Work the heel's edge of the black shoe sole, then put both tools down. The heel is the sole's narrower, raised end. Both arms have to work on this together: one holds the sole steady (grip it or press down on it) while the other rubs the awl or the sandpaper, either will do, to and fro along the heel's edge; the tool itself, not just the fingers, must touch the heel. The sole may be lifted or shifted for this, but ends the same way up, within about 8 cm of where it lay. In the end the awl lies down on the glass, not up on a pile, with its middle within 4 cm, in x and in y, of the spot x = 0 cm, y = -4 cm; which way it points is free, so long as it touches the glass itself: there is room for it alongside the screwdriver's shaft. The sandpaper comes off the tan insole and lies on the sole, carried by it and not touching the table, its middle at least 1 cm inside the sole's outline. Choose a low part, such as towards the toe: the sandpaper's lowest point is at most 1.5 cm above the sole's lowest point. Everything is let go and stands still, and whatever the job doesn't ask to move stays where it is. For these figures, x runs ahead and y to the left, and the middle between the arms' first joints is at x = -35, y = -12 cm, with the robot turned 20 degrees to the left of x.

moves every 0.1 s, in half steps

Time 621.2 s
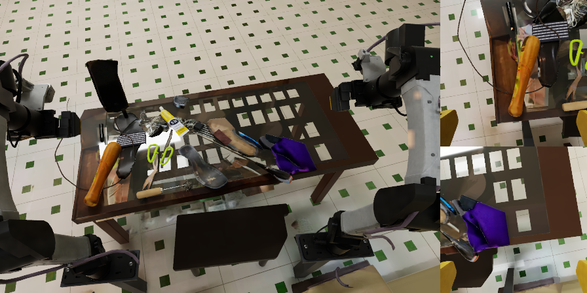C556 R586633374495588547600501508094 L392636356495590544600501510094

R458524497500496500500 L516524495500516500495
R416546494500490500500 L531548488500532498495
R389558488502488500500 L543560483502546498493
R387550484506494500500 L553554484508556499495
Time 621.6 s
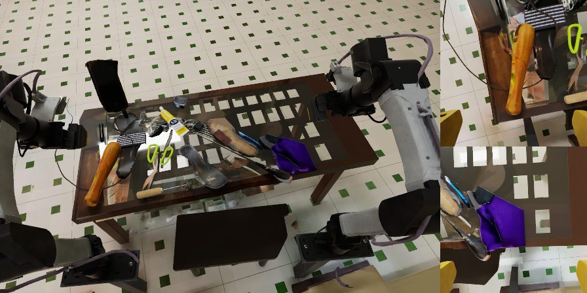C556 R570643374490589544598501520094 L395646354501591541600500498086

R393548484506498500500 L559552486510560499493
R395550487506502500500 L561554486508564497495
R397554489506502500495 L563556486508564497493
R396554491506502500495 L563556486510564497495
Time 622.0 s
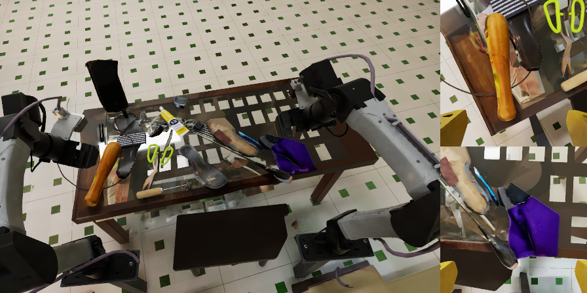C556 R549653371486588544596501529091 L402658351513591540596498471077

R396556495504502500500 L565554487510564497493
R394562497502502500500 L563554486510564495495
R392566496502500498500 L563554486510564495493
R392566496502500498500 L563554486510564495495
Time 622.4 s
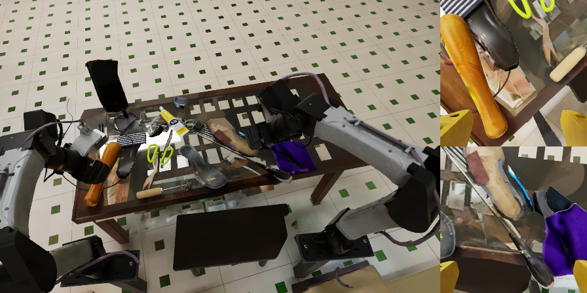C556 R529664369483588544594501535090 L410670348526590534584497445068

R392566496502498498495 L563554486510564495493
R392566496502498498495 L561554486512564495495
R390566496504496498500 L561556486511564493493
R386562498504496500500 L561558484509562493495
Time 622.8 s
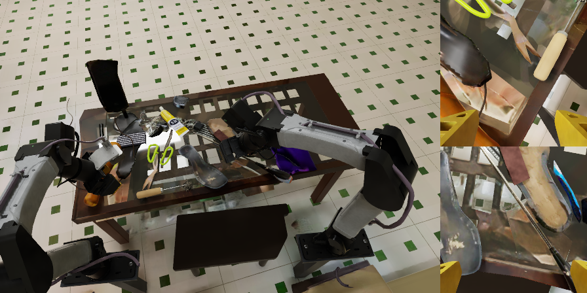C556 R510678367482589541591499542085 L418681345536590526564497423059

R382552502506494502500 L561562484507562492493
R373542505508494505500 L559562482507562492495
R369538507510492507495 L559562482507562492493
R367542505508492507495 L559560482507560490495
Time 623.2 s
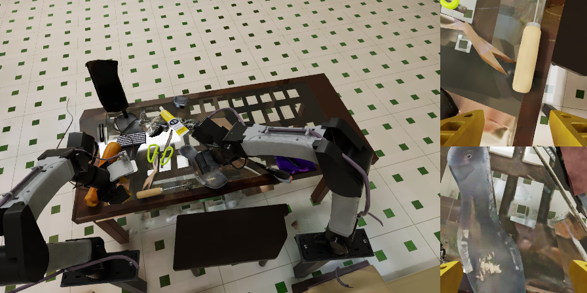C556 R490691366480589540587498549082 L426693342543589515539496408049

R411522508508496507500 L543536487507544490500
R453498511508502507500 L529512492507526492500
R479478515508504507500 L518496501509514493500
R479472517507504509500 L516494503507510492500
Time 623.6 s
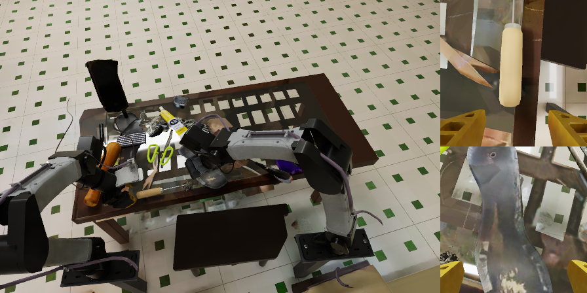C556 R484695365479590539586498551081 L429696340545589510527497404048

R481474515508504507500 L514494503505508492500
R483476513508504507500 L514494503505508492500
R487484511506504504500 L512494503502506494500
R494494506 L508496501
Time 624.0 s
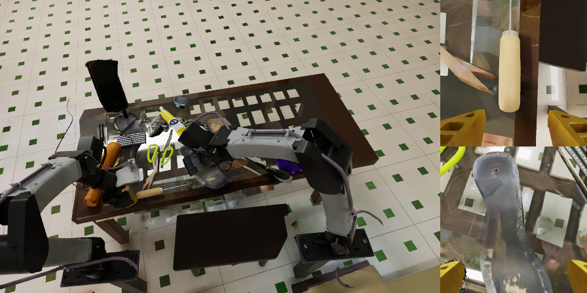C556 R482692367477588542587499549081 L430696340548587510524498403048

R494496502 L504498502
hold
R498502498
hold
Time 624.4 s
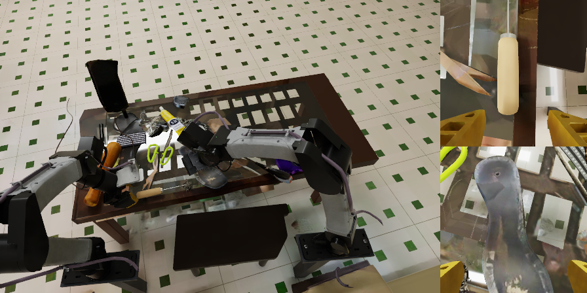C556 R482692367477588542587499549081 L430696340549587509524497403048

hold
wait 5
L527496514502500500494
L556496524502502500494
L551496522
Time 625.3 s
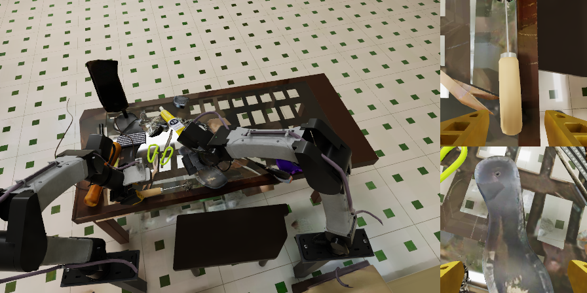C556 R482692367477588542587499549081 L436696342550586509519499402043

L541514519496494502500
L537532523496494504500
L523542514494494504500
L506544502494492504500
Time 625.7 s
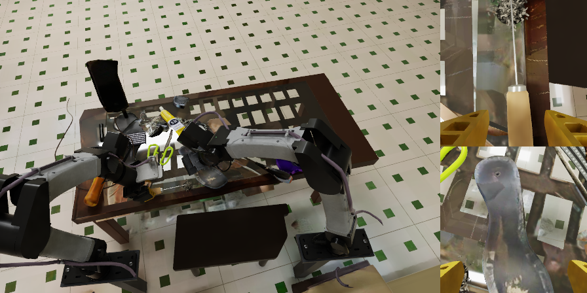C556 R482692367477588542587499549081 L443699347551586509518500402043

L494542496494492504500
L491546483492494505500
L489546479492494505500
L491542481492496505500
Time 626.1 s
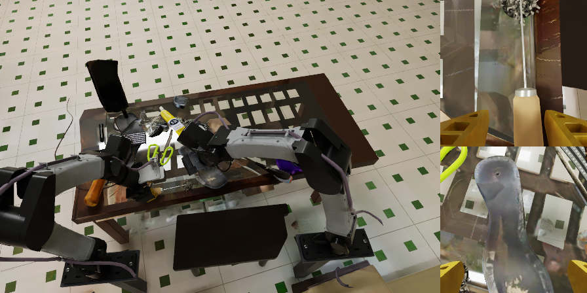C556 R482692367477588542587499549081 L443704348551586511519501402043

L491532481492496505500
L491524481492496505500
L491516483494496504500
L491516483496496504500
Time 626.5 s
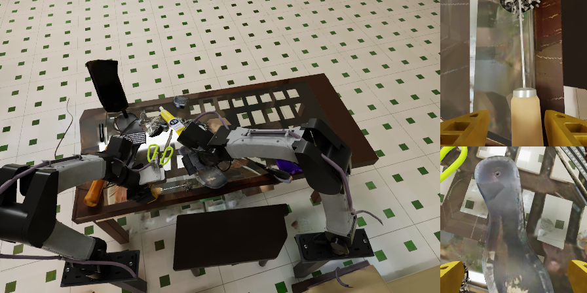C556 R482692367477588542587499549081 L443705347550586510519500402043

L491516483496496504500
L491516483494496504500
L493510489496496504500
L494504496
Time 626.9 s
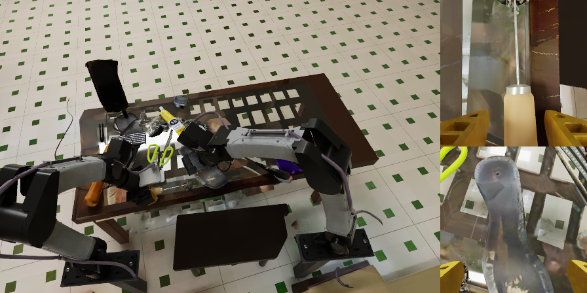C556 R482692367477588542587499549081 L443707346550586509520498402043

L494504496498498504460
L494504496498498504460
L496504494498500502477
L496504494498500502477
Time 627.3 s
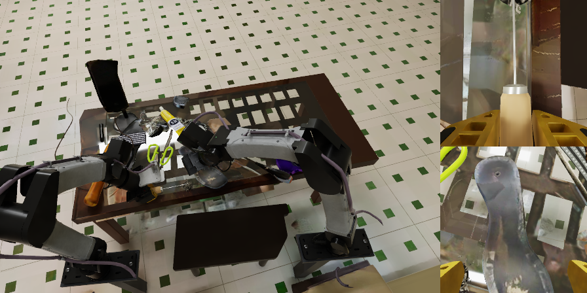C556 R482692367477588542587499549081 L443707346549586509521498402023

L496504494498500502477
L496504496
L496504496
L496490498
L498474498
L494454500
L493434514508500499490
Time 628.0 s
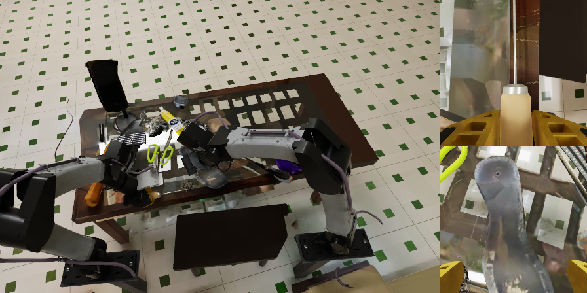C556 R482692367477588542587499549081 L441706340546589502522491403023

L488428559516512501490
L483428597520524503490
L485446597520526503490
L481458593518532505490
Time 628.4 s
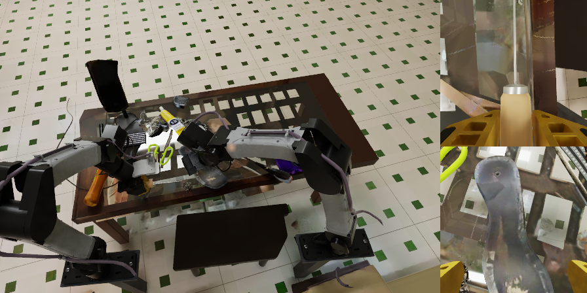C556 R482692367477588542587499549081 L437699348542591499515493401023

L477458593514536507490
L482460591516530505490
R485508515510500507500 L481462595518534505490
R470516530519498511500 L479460595516536507490
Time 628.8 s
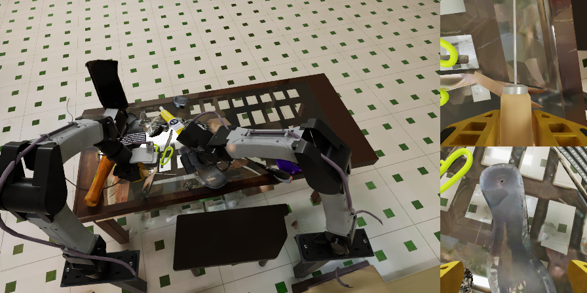C556 R478691369472585545587502549081 L433695358536593492500492400023

R478524529518498507500 L484466591516532505490
R505550516511500493500 L493468596518532507490
R513566509505500488500 L503470598515532509490
R516560507505500490500 L508474593516528507490
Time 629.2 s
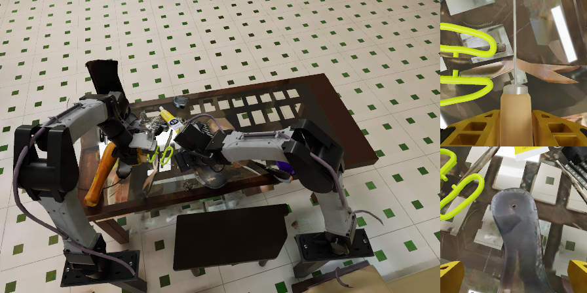C556 R474695373468580550587503550081 L431692370528595490487494401023

R520558503503500490500 L520478592516528507490
R522552502501502492500 L532478592515530509490
R522548500501502492500 L534480589516528507490
R522546500501502490500 L534480587514528507490
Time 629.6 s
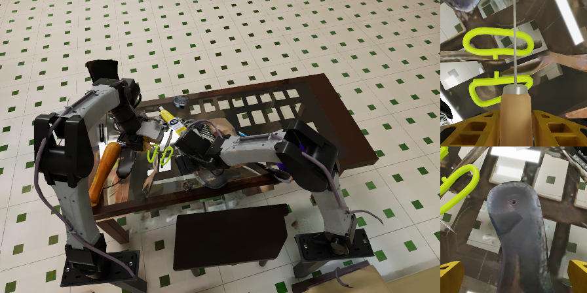C556 R473700373468580551587503550081 L434691382520597489474495403023

R522544500501502490500 L530480584514526507490
R522540500501502492500 L530482586514524507490
R522534498501502492500 L524486562512518503490
R522530498501502492500 L522488554512516501490
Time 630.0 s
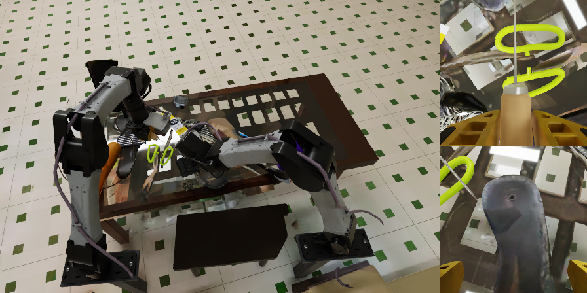C556 R474703373469580551587502550081 L436690391513599490465495406023

R522528500501502492500 L521486548510516501490
R522528498501502492500 L523486550510516501490
R522528498501500492500 L523490546510514501490
R522526498501500492500 L521490540510512499490
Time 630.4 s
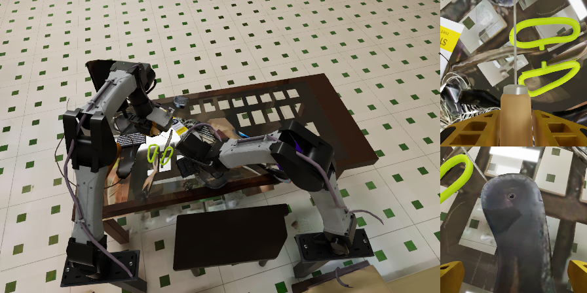C556 R474703373469580551587502550081 L438690396509599490461495408023

R522526498501502492500 L520490535508510499490
R522526498501502492500 L520488533508510497490
R522526498501502492500 L520490533508510497490
R522526498501502492500 L520492533508510497490
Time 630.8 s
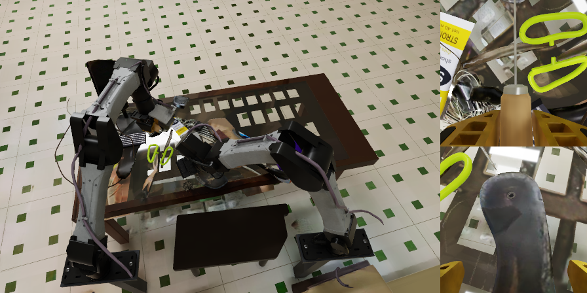C556 R474704373469580551587502550081 L439689399507599491458495409023

R520524497500502494500 L518492527508510497490
R516518499 L517494521508508495490
R510508501 L515494515506506494490
R504502502 L515492513506506494490
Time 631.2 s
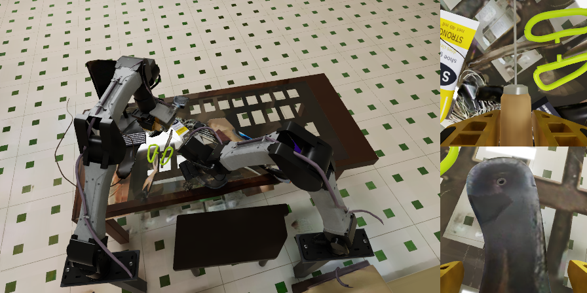C556 R476707372471581551587500549081 L439689401506599491457495410023

L515492513506504494490
L515494513504504494490
L513494509504504494490
L510498505502502494490
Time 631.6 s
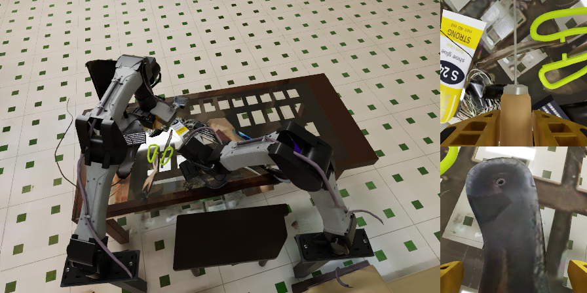C556 R476707372471581551587499549081 L440688402507600493455497411023

L508500501
L506500498
L504500496
hold
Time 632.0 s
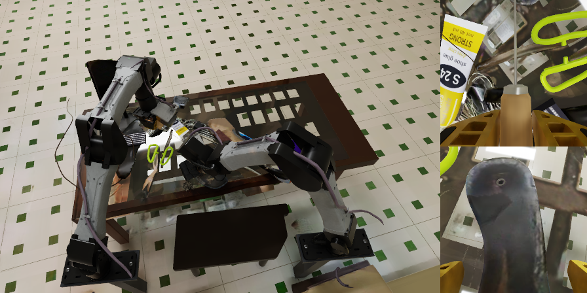C556 R476707372471581551587499549081 L441689402508599493455497411023

hold
L500494500
L500492502
L500492502
L500492502
L500492502
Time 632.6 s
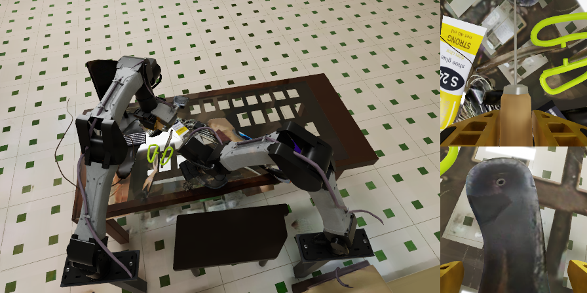C556 R476707372471581551587499549081 L441689402509599492455497411023

R500500500500500500460 L510494497
R500500500500500500460 L521494489
R500500500498500500473 L529496482
R502504498498500500477 L533492480500498498490
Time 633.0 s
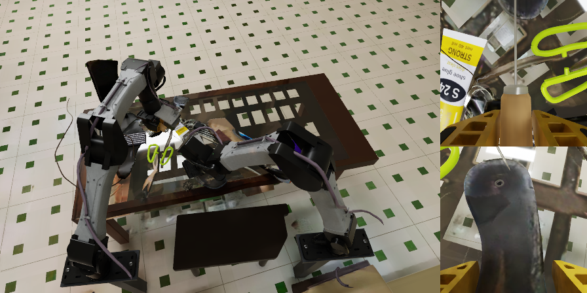C556 R476706373471580552587499550056 L444690400509599492453497412023

R509502493498486500477 L531490480
R517502489498472498477 L529492482
R523502484496460498490 L529494482498496498490
R531502484494454496490 L531494482
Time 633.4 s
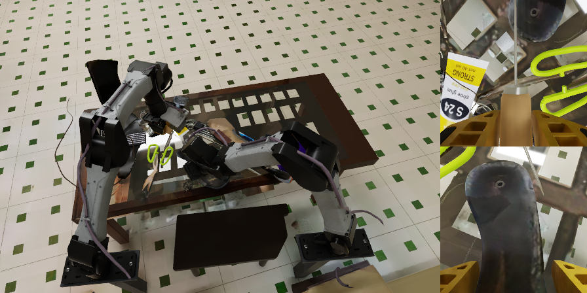C556 R476706371464580548580500560056 L450690397509599492453497412023

R537502487496454496490 L531494482
R537500487496454496490 L531494480
R525500484496462496490 L521492487
R521500481496464496490 L511498493500494498490
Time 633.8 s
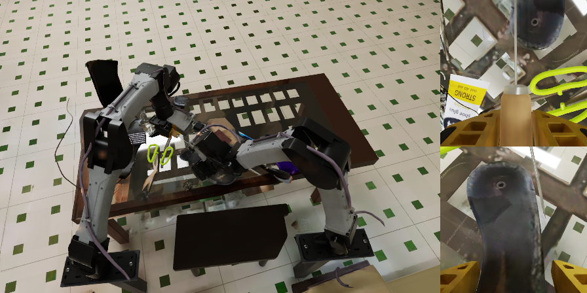C556 R481706371457580541568499573055 L455691395510599491452497412023

R519498479496464498490 L500506498502494498490
R519498479496464500490 L496510498
R515498485496474500490 L494504498
R511498487498482500490 L496502498
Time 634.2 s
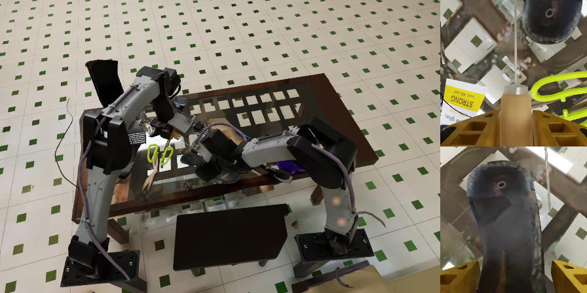C556 R483706370452581535558499582055 L455694395510599491453497412023

R509498489498488500490 L496502500
R507500490496492500490 L496506500
R507500490496494500490 L496506500
R507500490496494500490
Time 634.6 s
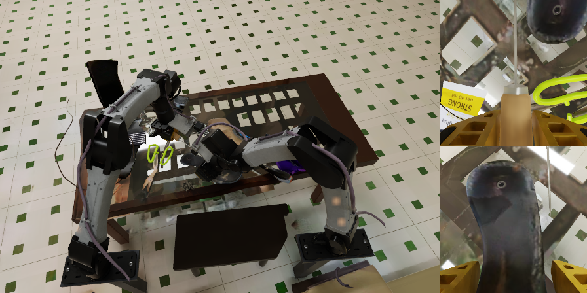C556 R483706369451581534555499583055 L455696395510599491453497412023

R507500492496494500490 L496496498
R506500494 L496492500
R504500496 L496490500
R504500498 L496490502
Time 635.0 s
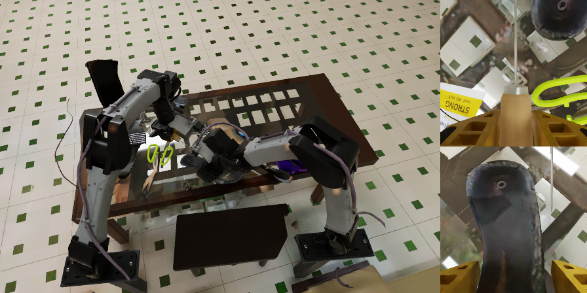C556 R483706368450581531553500585055 L455697394510599491453497412023

L498490502
L498492502
L496494500
L496498500
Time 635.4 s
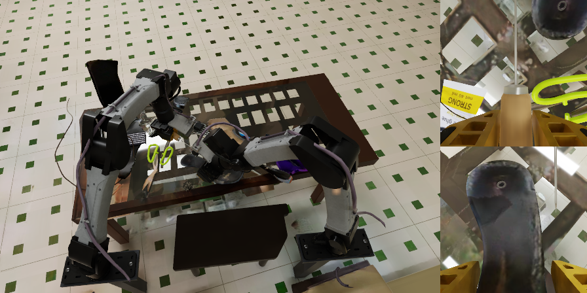C556 R483706368450581531553500585055 L455695394510599492454498411023

hold
hold
hold
L490508497
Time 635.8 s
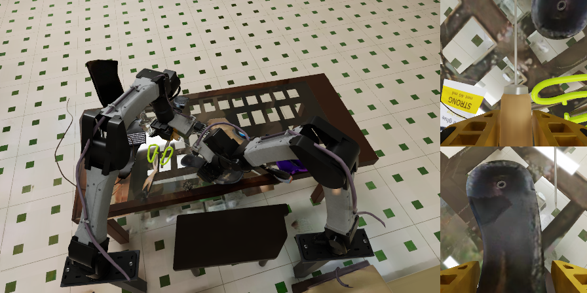C556 R484706368451581531553500585055 L455695394511599492454498411023

L480512497
L467512490
L455506489
L457500489
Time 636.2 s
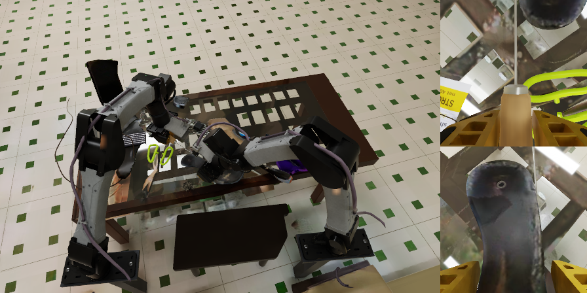C556 R484706368451581531553500585055 L450698393511599492456498410023

L468498494
L503498484498506502490
L532500476498506502490
L540498473498506502490
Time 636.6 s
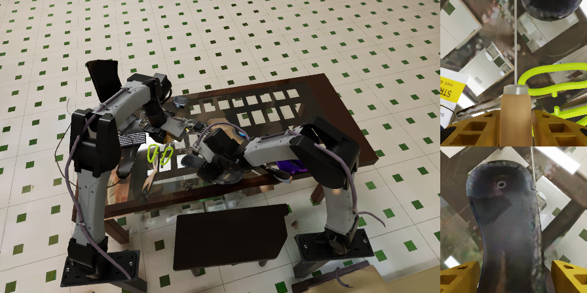C556 R484706368451581531553501585055 L450697392512599494457500410023

L548498469498506502490
L536500474496506502490
L517502481
L486506497
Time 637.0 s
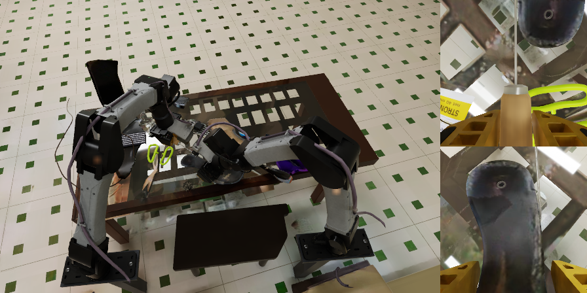C556 R484706368450581530553501585055 L455696390512599494455500411023

L463508507
L453510511
L441510516
L455512511498506504490
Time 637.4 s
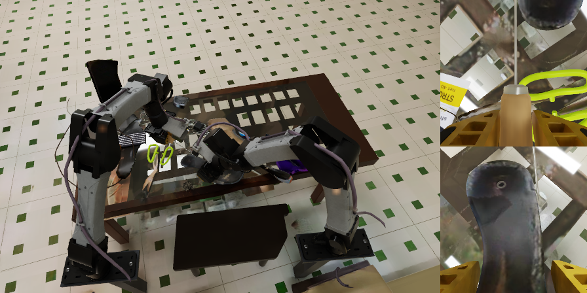C556 R484706368450581530553501585055 L450696392514599494457500410023

L472512504498508506490
L509510491498508506490
L536508478498508506490
L542508475498506506490
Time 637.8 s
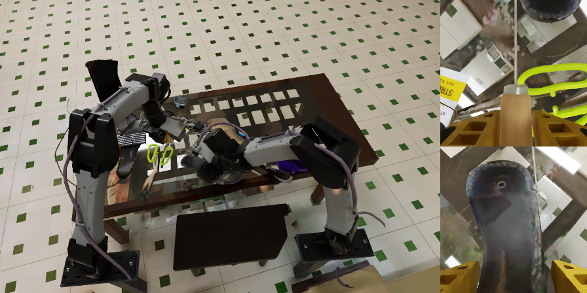C556 R484706368450581530553501585055 L450696392513599494457500410023

L546506471496506506490
L530504478498504506490
L511502485
L480504499
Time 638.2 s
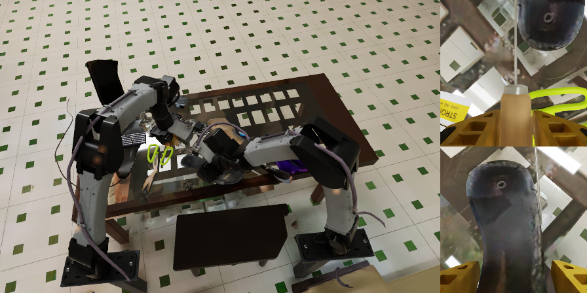C556 R484706368450581530553501585055 L455697390513599494456500410023

L461506509
L449508514498504504490
L439510518498506504490
L451510511498506506490
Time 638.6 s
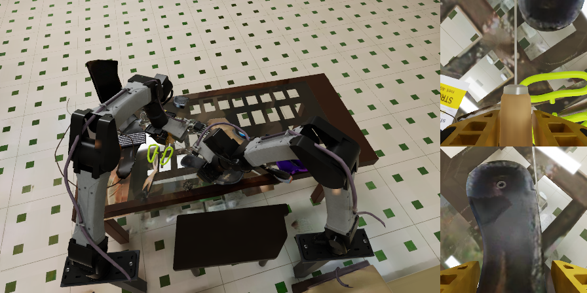C556 R484706368450581530553501585055 L450697392514599494457500410023

L470510504498508506490
L509508491498508506490
L533506480498508506490
L538506477498508506490
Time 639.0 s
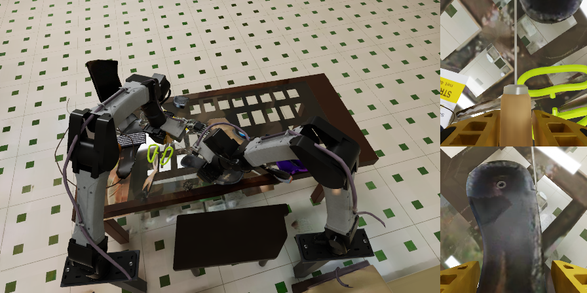C556 R484706368450581530553501585055 L450697392514599494457501410023

L546504471498506506490
L528504476496504506490
L511504483496504506490
L482506497498502506490
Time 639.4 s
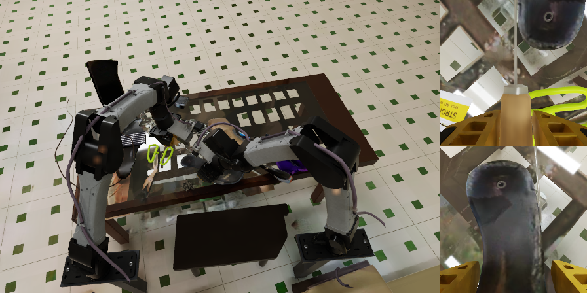C556 R484706368450581530553501585055 L455697390513599494456500410023

L461508507498502504490
L447510512496504504490
L439512516496504504490
L451510511498506506490
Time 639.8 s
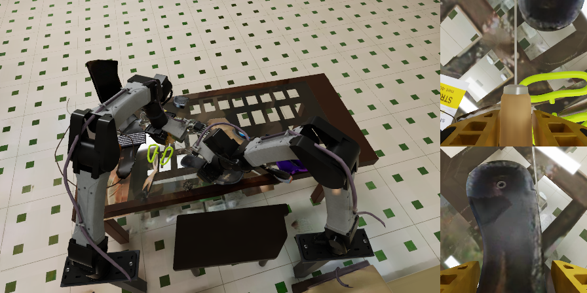C556 R484706368450581530553501585055 L450697392514599494458501409023

L472512504498508506490
L484512499497510508490
L486512497497510508490
L486512499497510508490
L486512497497510508490
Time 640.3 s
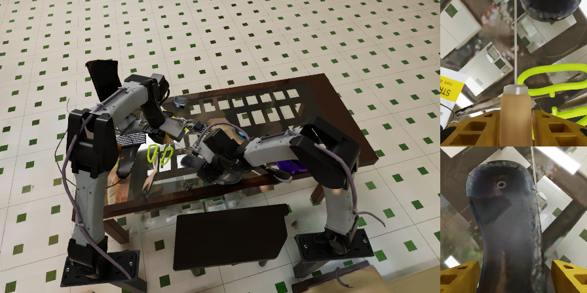C556 R483706368450581530553501585055 L449697392515599494457501410023

L486510499497508508490
L488510497498508506490
L490512497496506506490
L490512497496502506490
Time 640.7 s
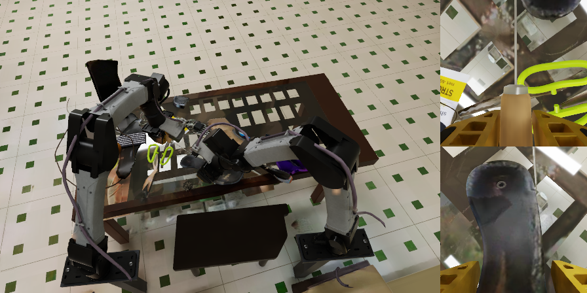C556 R483706368450581530552501585055 L449696392514599494454501411023

L490512495496502506490
L490512495496500506490
L490512495
L490512495
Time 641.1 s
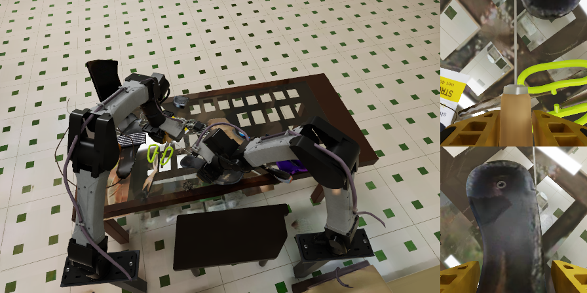C556 R483706367450581530552501585055 L449696392514599494454501411023

L492510495
L492510495
L492510495
L492510495
L492510495
L492508495
L492508495
L492508495
L492508495
L492508495
L492508495
L494508496
L494508496
L492508495
L501506512
L510504527
L512490531
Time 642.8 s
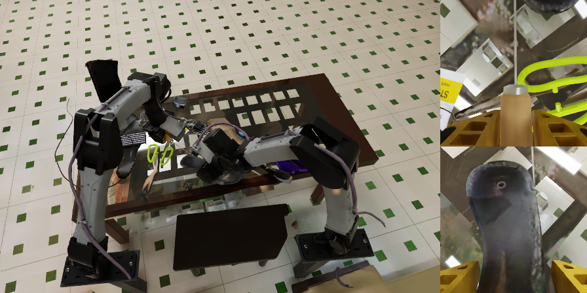C556 R483706368450581530553501585055 L448698394510599489454495411023

L518472531
R500500500502498500536 L526462526507498486490
R500500500502498498536 L529462522510498479490
R496486494502494500524 L537464523508496468490
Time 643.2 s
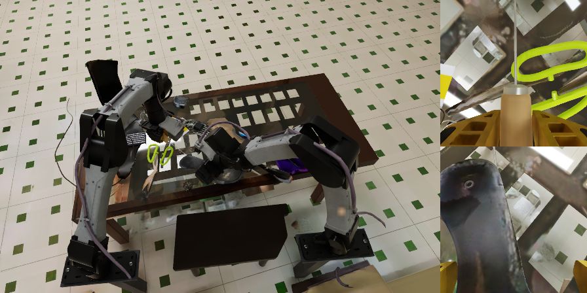C556 R486707371453582534559500581090 L445698394504599485451489413023

R484470477500486502500 L544464525507492462490
R484454477500484502500 L552462524505490458490
R481440479502484504500 L559460522505490454490
R475420480503484508500 L563458522505490452490
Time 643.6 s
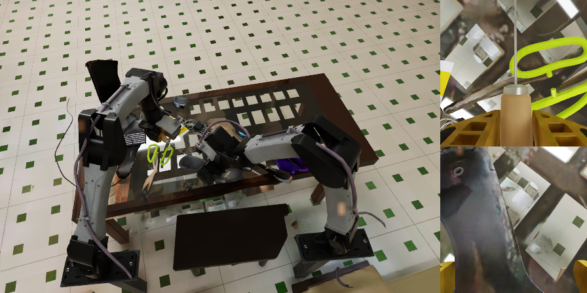C556 R488707370459585532560499580090 L444698394511598482450490414023

R467400484505484512500 L563458522505490452490
R474378492507484517500 L564458525505490452490
R482360501509484519500 L562456524503488452490
R519376515507488515500 L562456524503488452490
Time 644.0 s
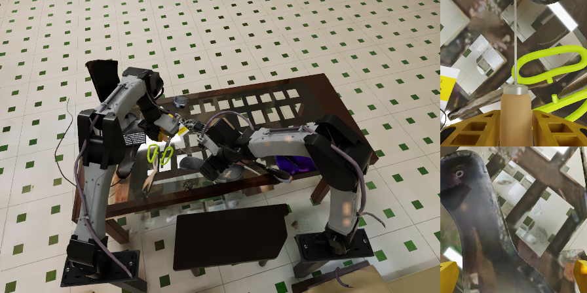C556 R493698370463587532562498579090 L445698394520596478449491414023

R552400526505492510500 L562454524505488450490
R576424527504492504500 L597456511509482453490
R583438522502490502500 L633458497511476457490
R585450514498488498500 L656454479511472459490
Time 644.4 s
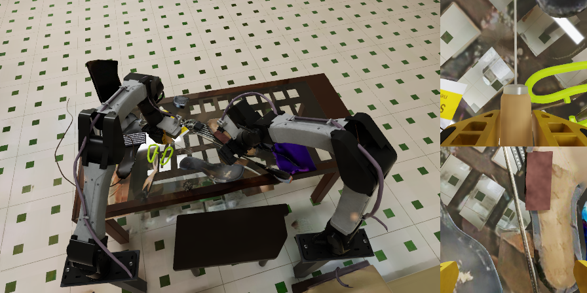C556 R511691379472589535569494572090 L451703394529593479452495413023

R585456512498488498500 L675428468511470459490
R585456514500486500500 L679412468511466457490
R585456516500486500500 L669412468509464457490
R542460503502482506500 L661426465505462458490
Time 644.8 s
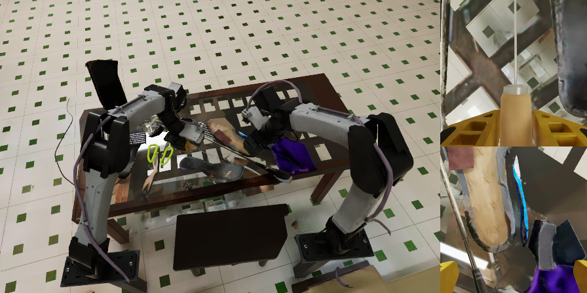C556 R533689385483593533574489566090 L471704388536593489458506409023

R493464491503476510500 L655436461501464458490
R463464481505472514500 L633452467497472462490
R457464479505474516500 L608462474494478466490
R457462481505476518500 L579464488494484468490
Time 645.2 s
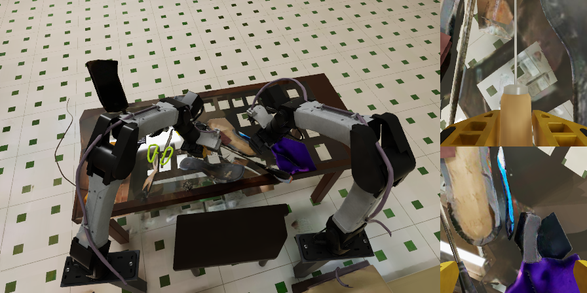C556 R535689386484593533573488567090 L484707385541591496468510406023

R457462481505478518500 L563472486494488470490
R461470481503480516500 L553482486494492474490
R469484484499484512500 L547490485494494475490
R479496488497490508500 L545496483492494477490
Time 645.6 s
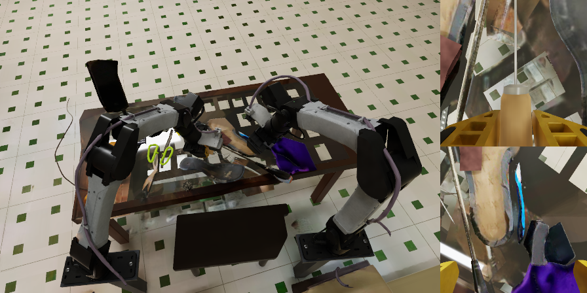C556 R531685384477591534568490573090 L486707385545589498470513405023

R488500493498496506500 L545502483491496479490
R494500498 L541502481489496481490
L539502481489496483490
L539502481489496483490
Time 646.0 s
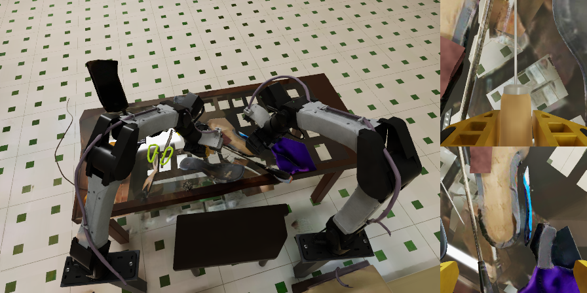C556 R530685384474591532567493574090 L487707386546589499471514405023

L539502481489496483490
L539502481489496483490
L539502481489496483490
L539502481489496483519
L539502481489496483519
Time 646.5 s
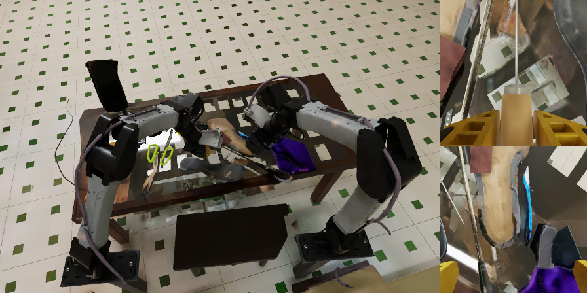C556 R530685384474591532567493574090 L487706386547588500471515406033

L540502479489496483516
L536504472485496485500
L536504472485496485500
L534504470485496485500
L536504470485496485500
L534504470485496485500
L534496470485496485500
L534486470485496485500
R487504507500502498500 L536472472485496485500
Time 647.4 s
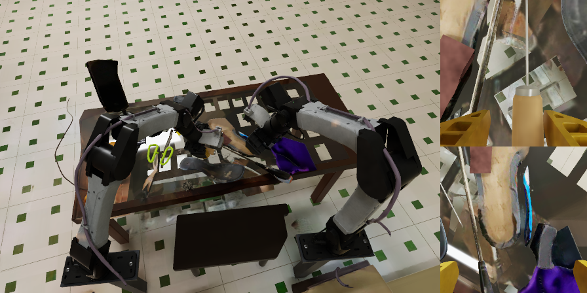C556 R530685384474591532567493574090 L487706387547588500471516406041

R473506514498502496500 L536460472485496485500
R461510519498504494491 L540442479489496483500
R454512529498506494491 L545426489493496481500
R456516529497506492491 L550410498500496478500
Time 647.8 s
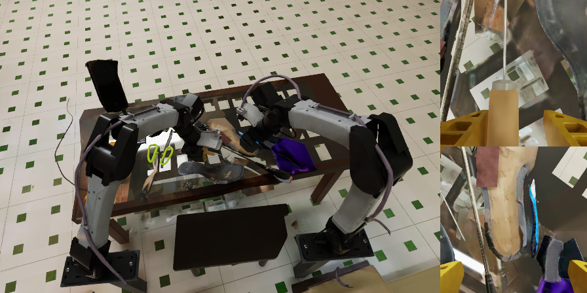C556 R524685386475591533567492573080 L485706382542591493471506405041

R458516529497508490495 L558394508504496472500
R456516529497508490493 L546376507506494470500
R456516529497508492495 L534358506506490470500
R458518529499508492493 L494356502508484468500
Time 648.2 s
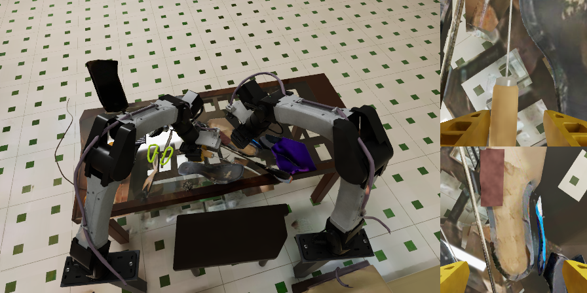C556 R517686389479592532569491572071 L483701380539591490471502404041

R458518529499508490495 L464356501512478467500
R458520527497506490492 L432372493510472469500
R456520529499506490494 L423394487506470470500
R456520529499506490493 L425410481506474472500
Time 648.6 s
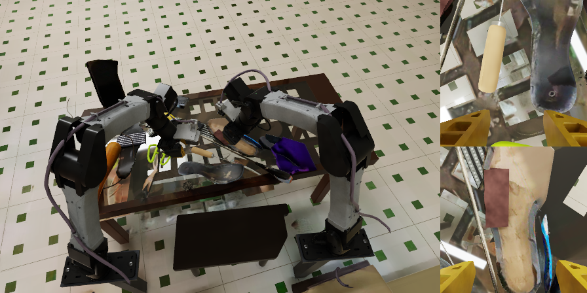C556 R510688392483593531570489570062 L465691377541591497484504401041

R456522529499508490495 L427412481506476472500
R456522529499508492493 L427410483508476470500
R458524527499508490495 L427410485510476471500
R458524527499506490493 L429412483510476471500
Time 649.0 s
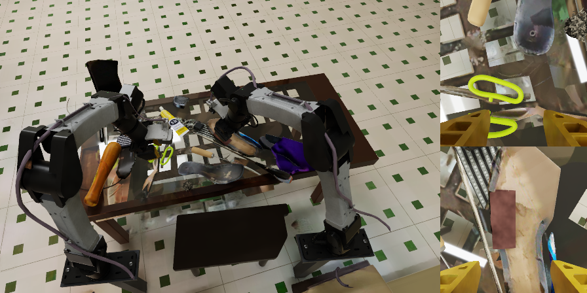C556 R504689396487594531572488568053 L444686373540592500498501400041

R456524527499506490495 L429414485512476471500
R471522520499504492500 L470424496516484471500
R483520513498504494500 L511434509518492471500
R495518508498502494500 L541444511516498473500
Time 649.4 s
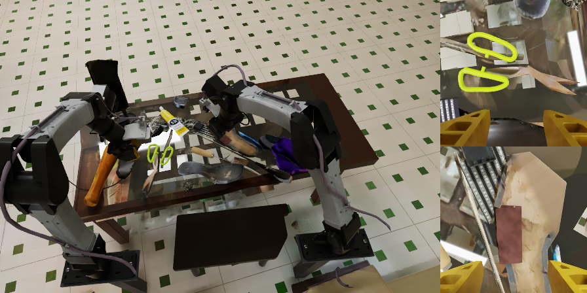C556 R499690398489594531573487567049 L431682371540592504506502400041

R495518508 L545448511514498473500
R495520508 L545448511514496473500
R496520506 L545448513514496473500
R498518504 L543452509512496475500
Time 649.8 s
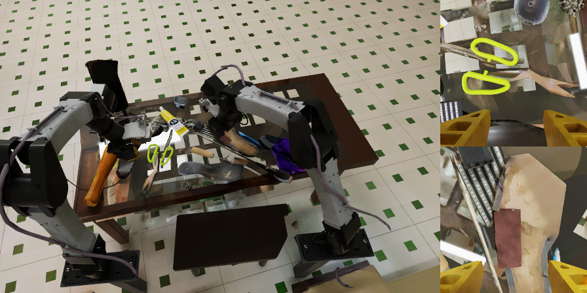C556 R499691399490595530573486567049 L433680371543590507506504400041

R498510502 L537464509508498476500
L530476504503498482500
L520486503501500486500
L514490503501500490500
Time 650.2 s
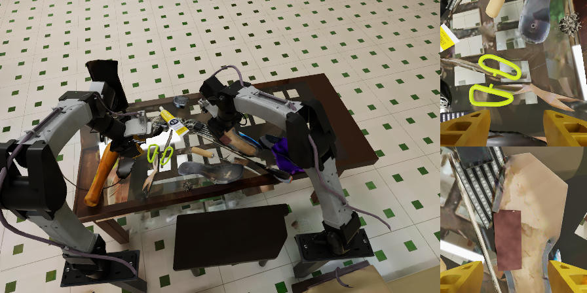C556 R499692399491595531573485567049 L436677371549587509508506400041

L506492502
L502496504
L500498504
L498498504
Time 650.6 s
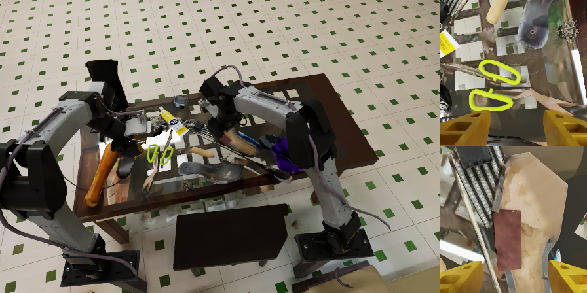C556 R499692399491595530573485567049 L437676371551585509508505400041

L496498504
L498498502
L498498502
L498500504
L498498504
hold
L498498502
L498500502
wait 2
R491516507502498500500
R483532515504496498500
R477542520504496496500
R479542519504494494500
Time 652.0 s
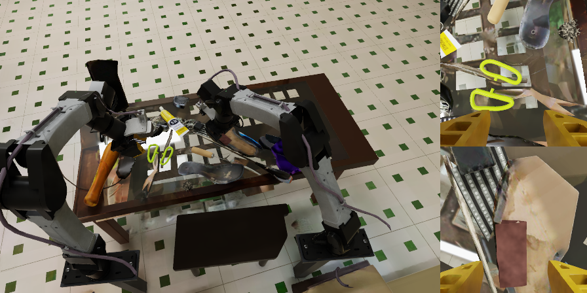C556 R496697400492595530572484567049 L437676372551586509508506400041

R483528517504494496500
R491520513506496498500
R495514512506496500500
R500518506
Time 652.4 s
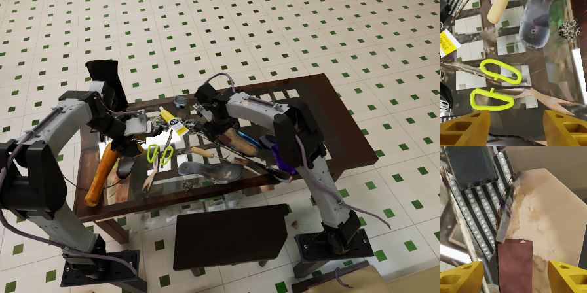C556 R494700403491594533572483568049 L437676372551586509508506400041

R504522498
R508530495
R511536493496498494500
R513540491496498494500
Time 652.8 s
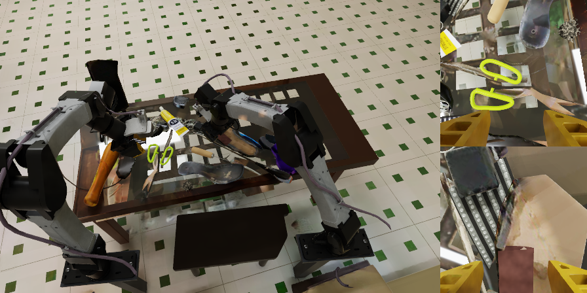C556 R493702403490594534572483568049 L437676372551586509508506400041

R513540491496498494500
R513532491496498496500
R511526493
R511522493
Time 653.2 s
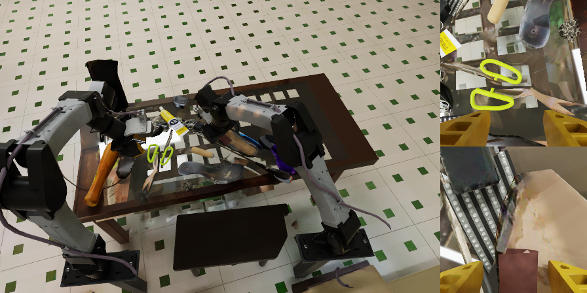C556 R493704403491594533572483568049 L437676372551586509508506400041

R511520493
R511520493
R511520493
R508514495
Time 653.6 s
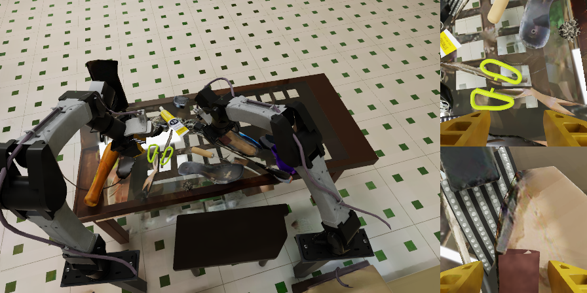C556 R494705403491594533571483568049 L437676372551586509508506400041

R508512495
R508512495
R507510492
R507510492
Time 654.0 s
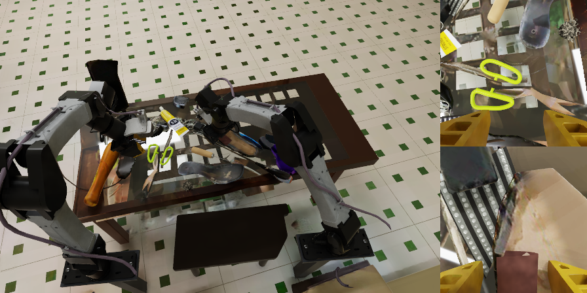C556 R494705404491594534571482568049 L437676372551586509508506400041

R507510492
R507510490
R507510492
R507508492
R507508492
R505508492
R505508492
R505508492
R504508494
R504508494
R505508492
R505508492
R504508494
R504508494
R502506496
R502506496
R502506496
R502506496
R502506496
R502506496
R502506496
R502506496
R502506496
R502506496
R502506496498500498471
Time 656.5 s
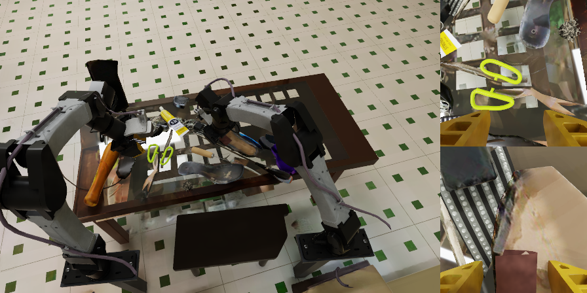C556 R495705404492594534571481568042 L437676372551586509508506400041

R502506496498500498471
R497506492496500500486
R495506490496500502492
R495506492496500502492
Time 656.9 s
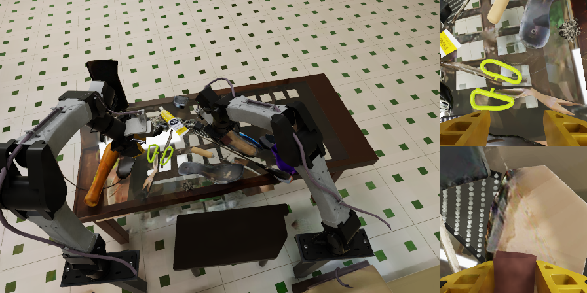C556 R495705404493593535571480568029 L437676372551586509508506400041

R495506492496500502492
R495506492
R495506492
R492492493
R490478495
R486456501
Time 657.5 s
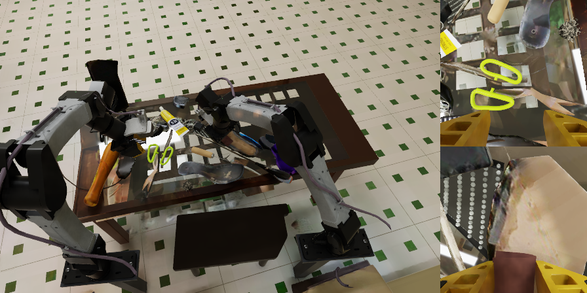C556 R497705402496595531570481569029 L437676372551586509508506400041

R479436513
R468414526509500511490
R464392534515502515490
R469384516515498517490
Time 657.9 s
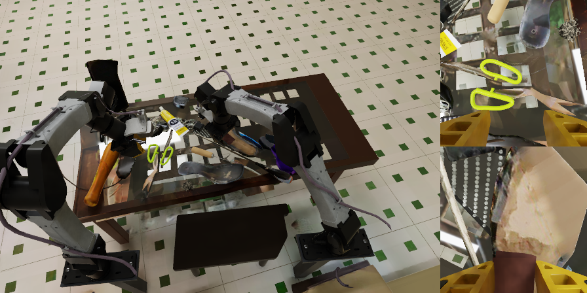C556 R497699400499596526569482570028 L437676372551586509508506400041

R476388496513494517490
R477406458509480519490
R473404432508468525490
R466406415506460528490
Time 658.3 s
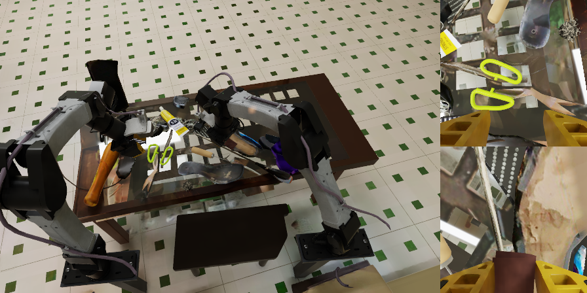C556 R498697390496598521562486577028 L437676372551586509508506400041

R462410409504456530490
R462422409502456528490
R464428407502454528490
R464440417502456528490
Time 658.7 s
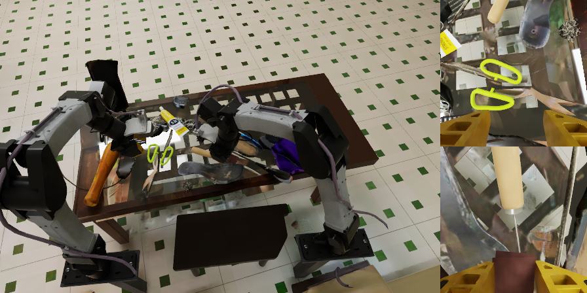C556 R498696372486598511544496590028 L437676372551586509508506400041

R463450427502458528490
R465474457506472526490
R467494482508484523490
R470480502509494521490
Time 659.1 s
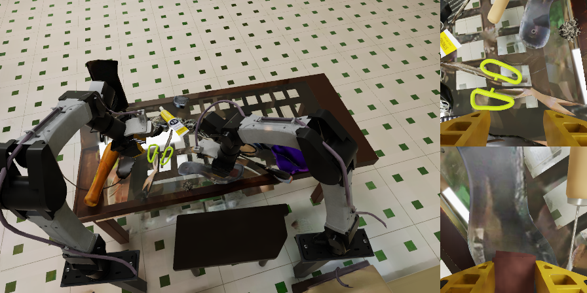C556 R497701362481598505531501595028 L437676372551586509508506400041

R471460510511498519490
R467448518513498519490
R469446518513498517490
R467444518513498517490
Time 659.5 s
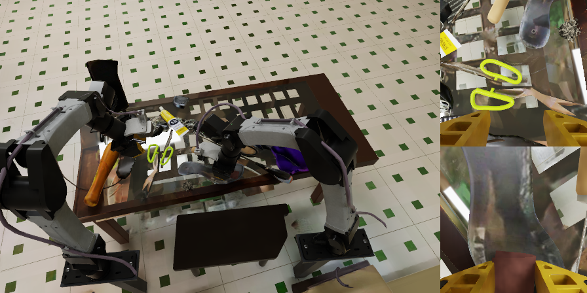C556 R497703362480598504530502595028 L437676372551586509508506400041

R467444520513500519490
R469444518513500517490
R475452516509500515490
R481468513505500508490
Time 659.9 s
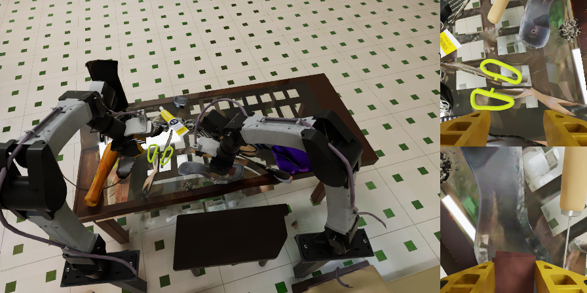C556 R494697364474596509530499595028 L437676372551586509508506400041

R489486507
R496498502
R500502500
hold
R500520498
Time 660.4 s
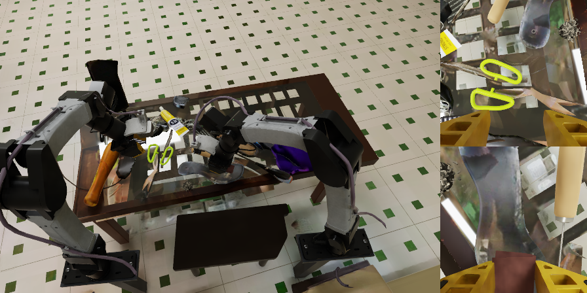C556 R493696364473596510530499595028 L437676372551586509508506400041

R500538494500498500490
R503550492
R517566483495498492490
R519566483493498489490
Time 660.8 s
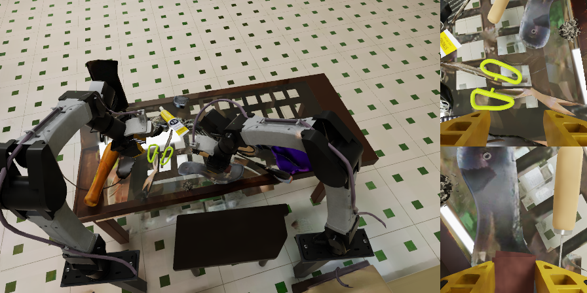C556 R491697365468594513530497595028 L437676372551586509508506400041

R519566485493498489490
R519560485491498489490
R521558483491498487490
R521554483491500487490
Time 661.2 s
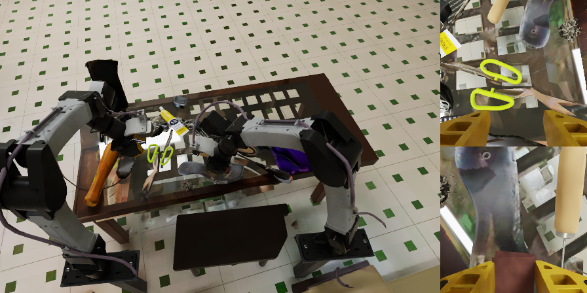C556 R490698365468594513529497596028 L437676372551586509508506400041

R521554485491500487490
R521552485491500487490
R521552485491500487490
R519544487493500489519
R511524493496500496519
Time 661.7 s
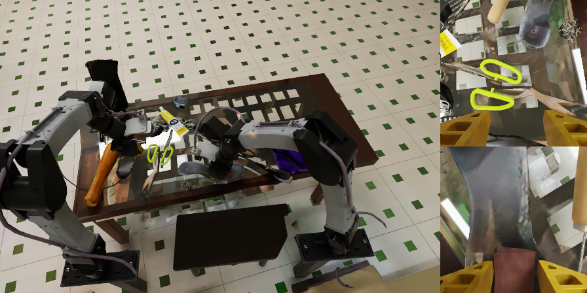C556 R493704364473596509529499596040 L437676372551586509508506400041

R504506498500500498513
hold
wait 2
R500490500
R500480502
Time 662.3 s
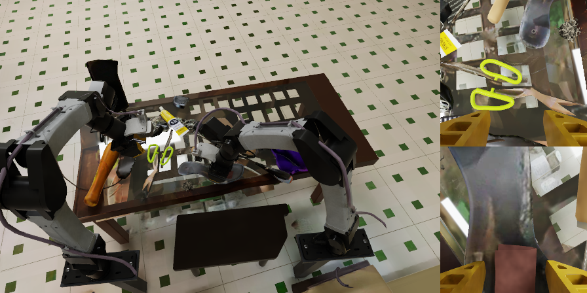C556 R494705363473596509529499596046 L437676372551586509508506400041

R500464502
R494448506
R485426513506500506500
R481410515507500511500
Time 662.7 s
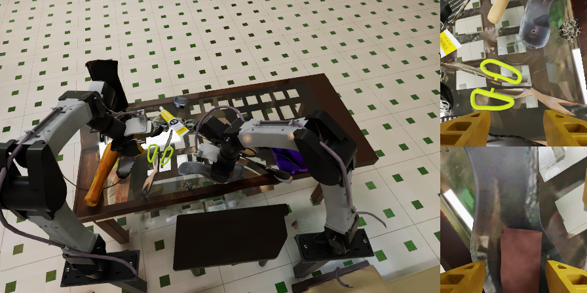C556 R496703361478597505529502596046 L437676372551586509508506400041

R489394515509500513500
R497380512511500513500
R530376508511500515500
R560382506511500515500
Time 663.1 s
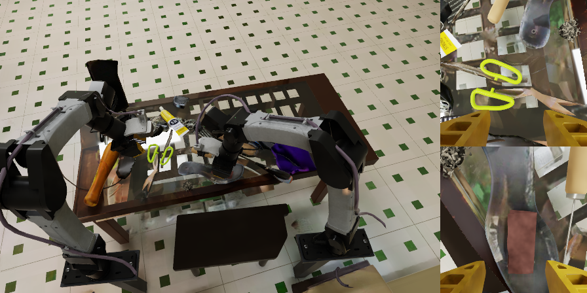C556 R499691361477597506528501596046 L437676372551586509508506400041

R588394500509500513500
R607412491507500509500
R607424483506498506500
R606428481504496506500
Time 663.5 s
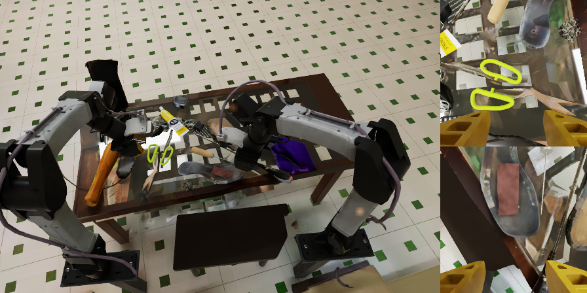C556 R516679359476597508530500595046 L437676372551586509508506400041

R567446489503496508500
R530464496505496508500
R508482497504496506500
R506488494
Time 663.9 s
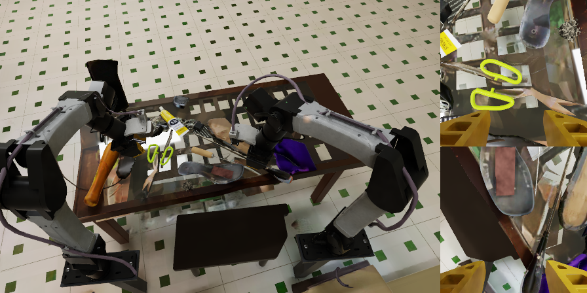C556 R521675358475596508528499596046 L437676372551586509508506400041

R506486496
R504484498
R504484500
R502488500
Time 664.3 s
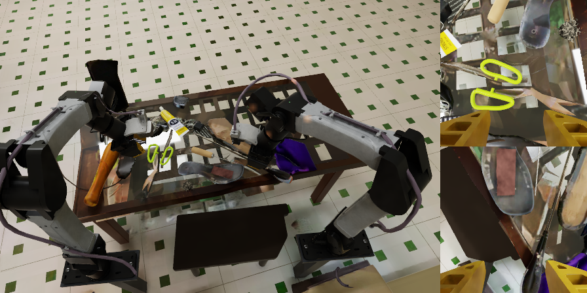C556 R522673358473596509528499596046 L437676372551586509508506400041

R502494500
hold
hold
hold
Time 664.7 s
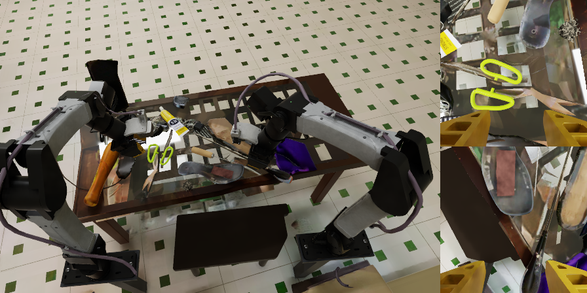C556 R522673358472596509528499596046 L437676372551586509508506400041

hold
hold
hold
hold
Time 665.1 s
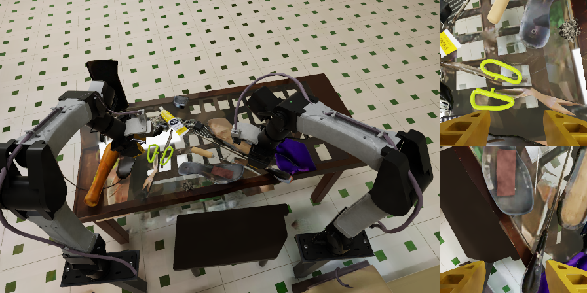C556 R522673358472596509528499596046 L437676372551586509508506400041

hold
hold
hold
hold
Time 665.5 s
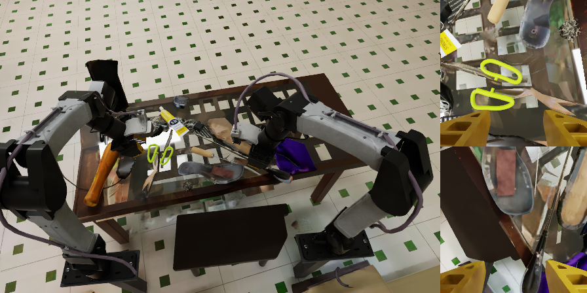C556 R522673358472596509528499596046 L437676372551586509508506400041

done
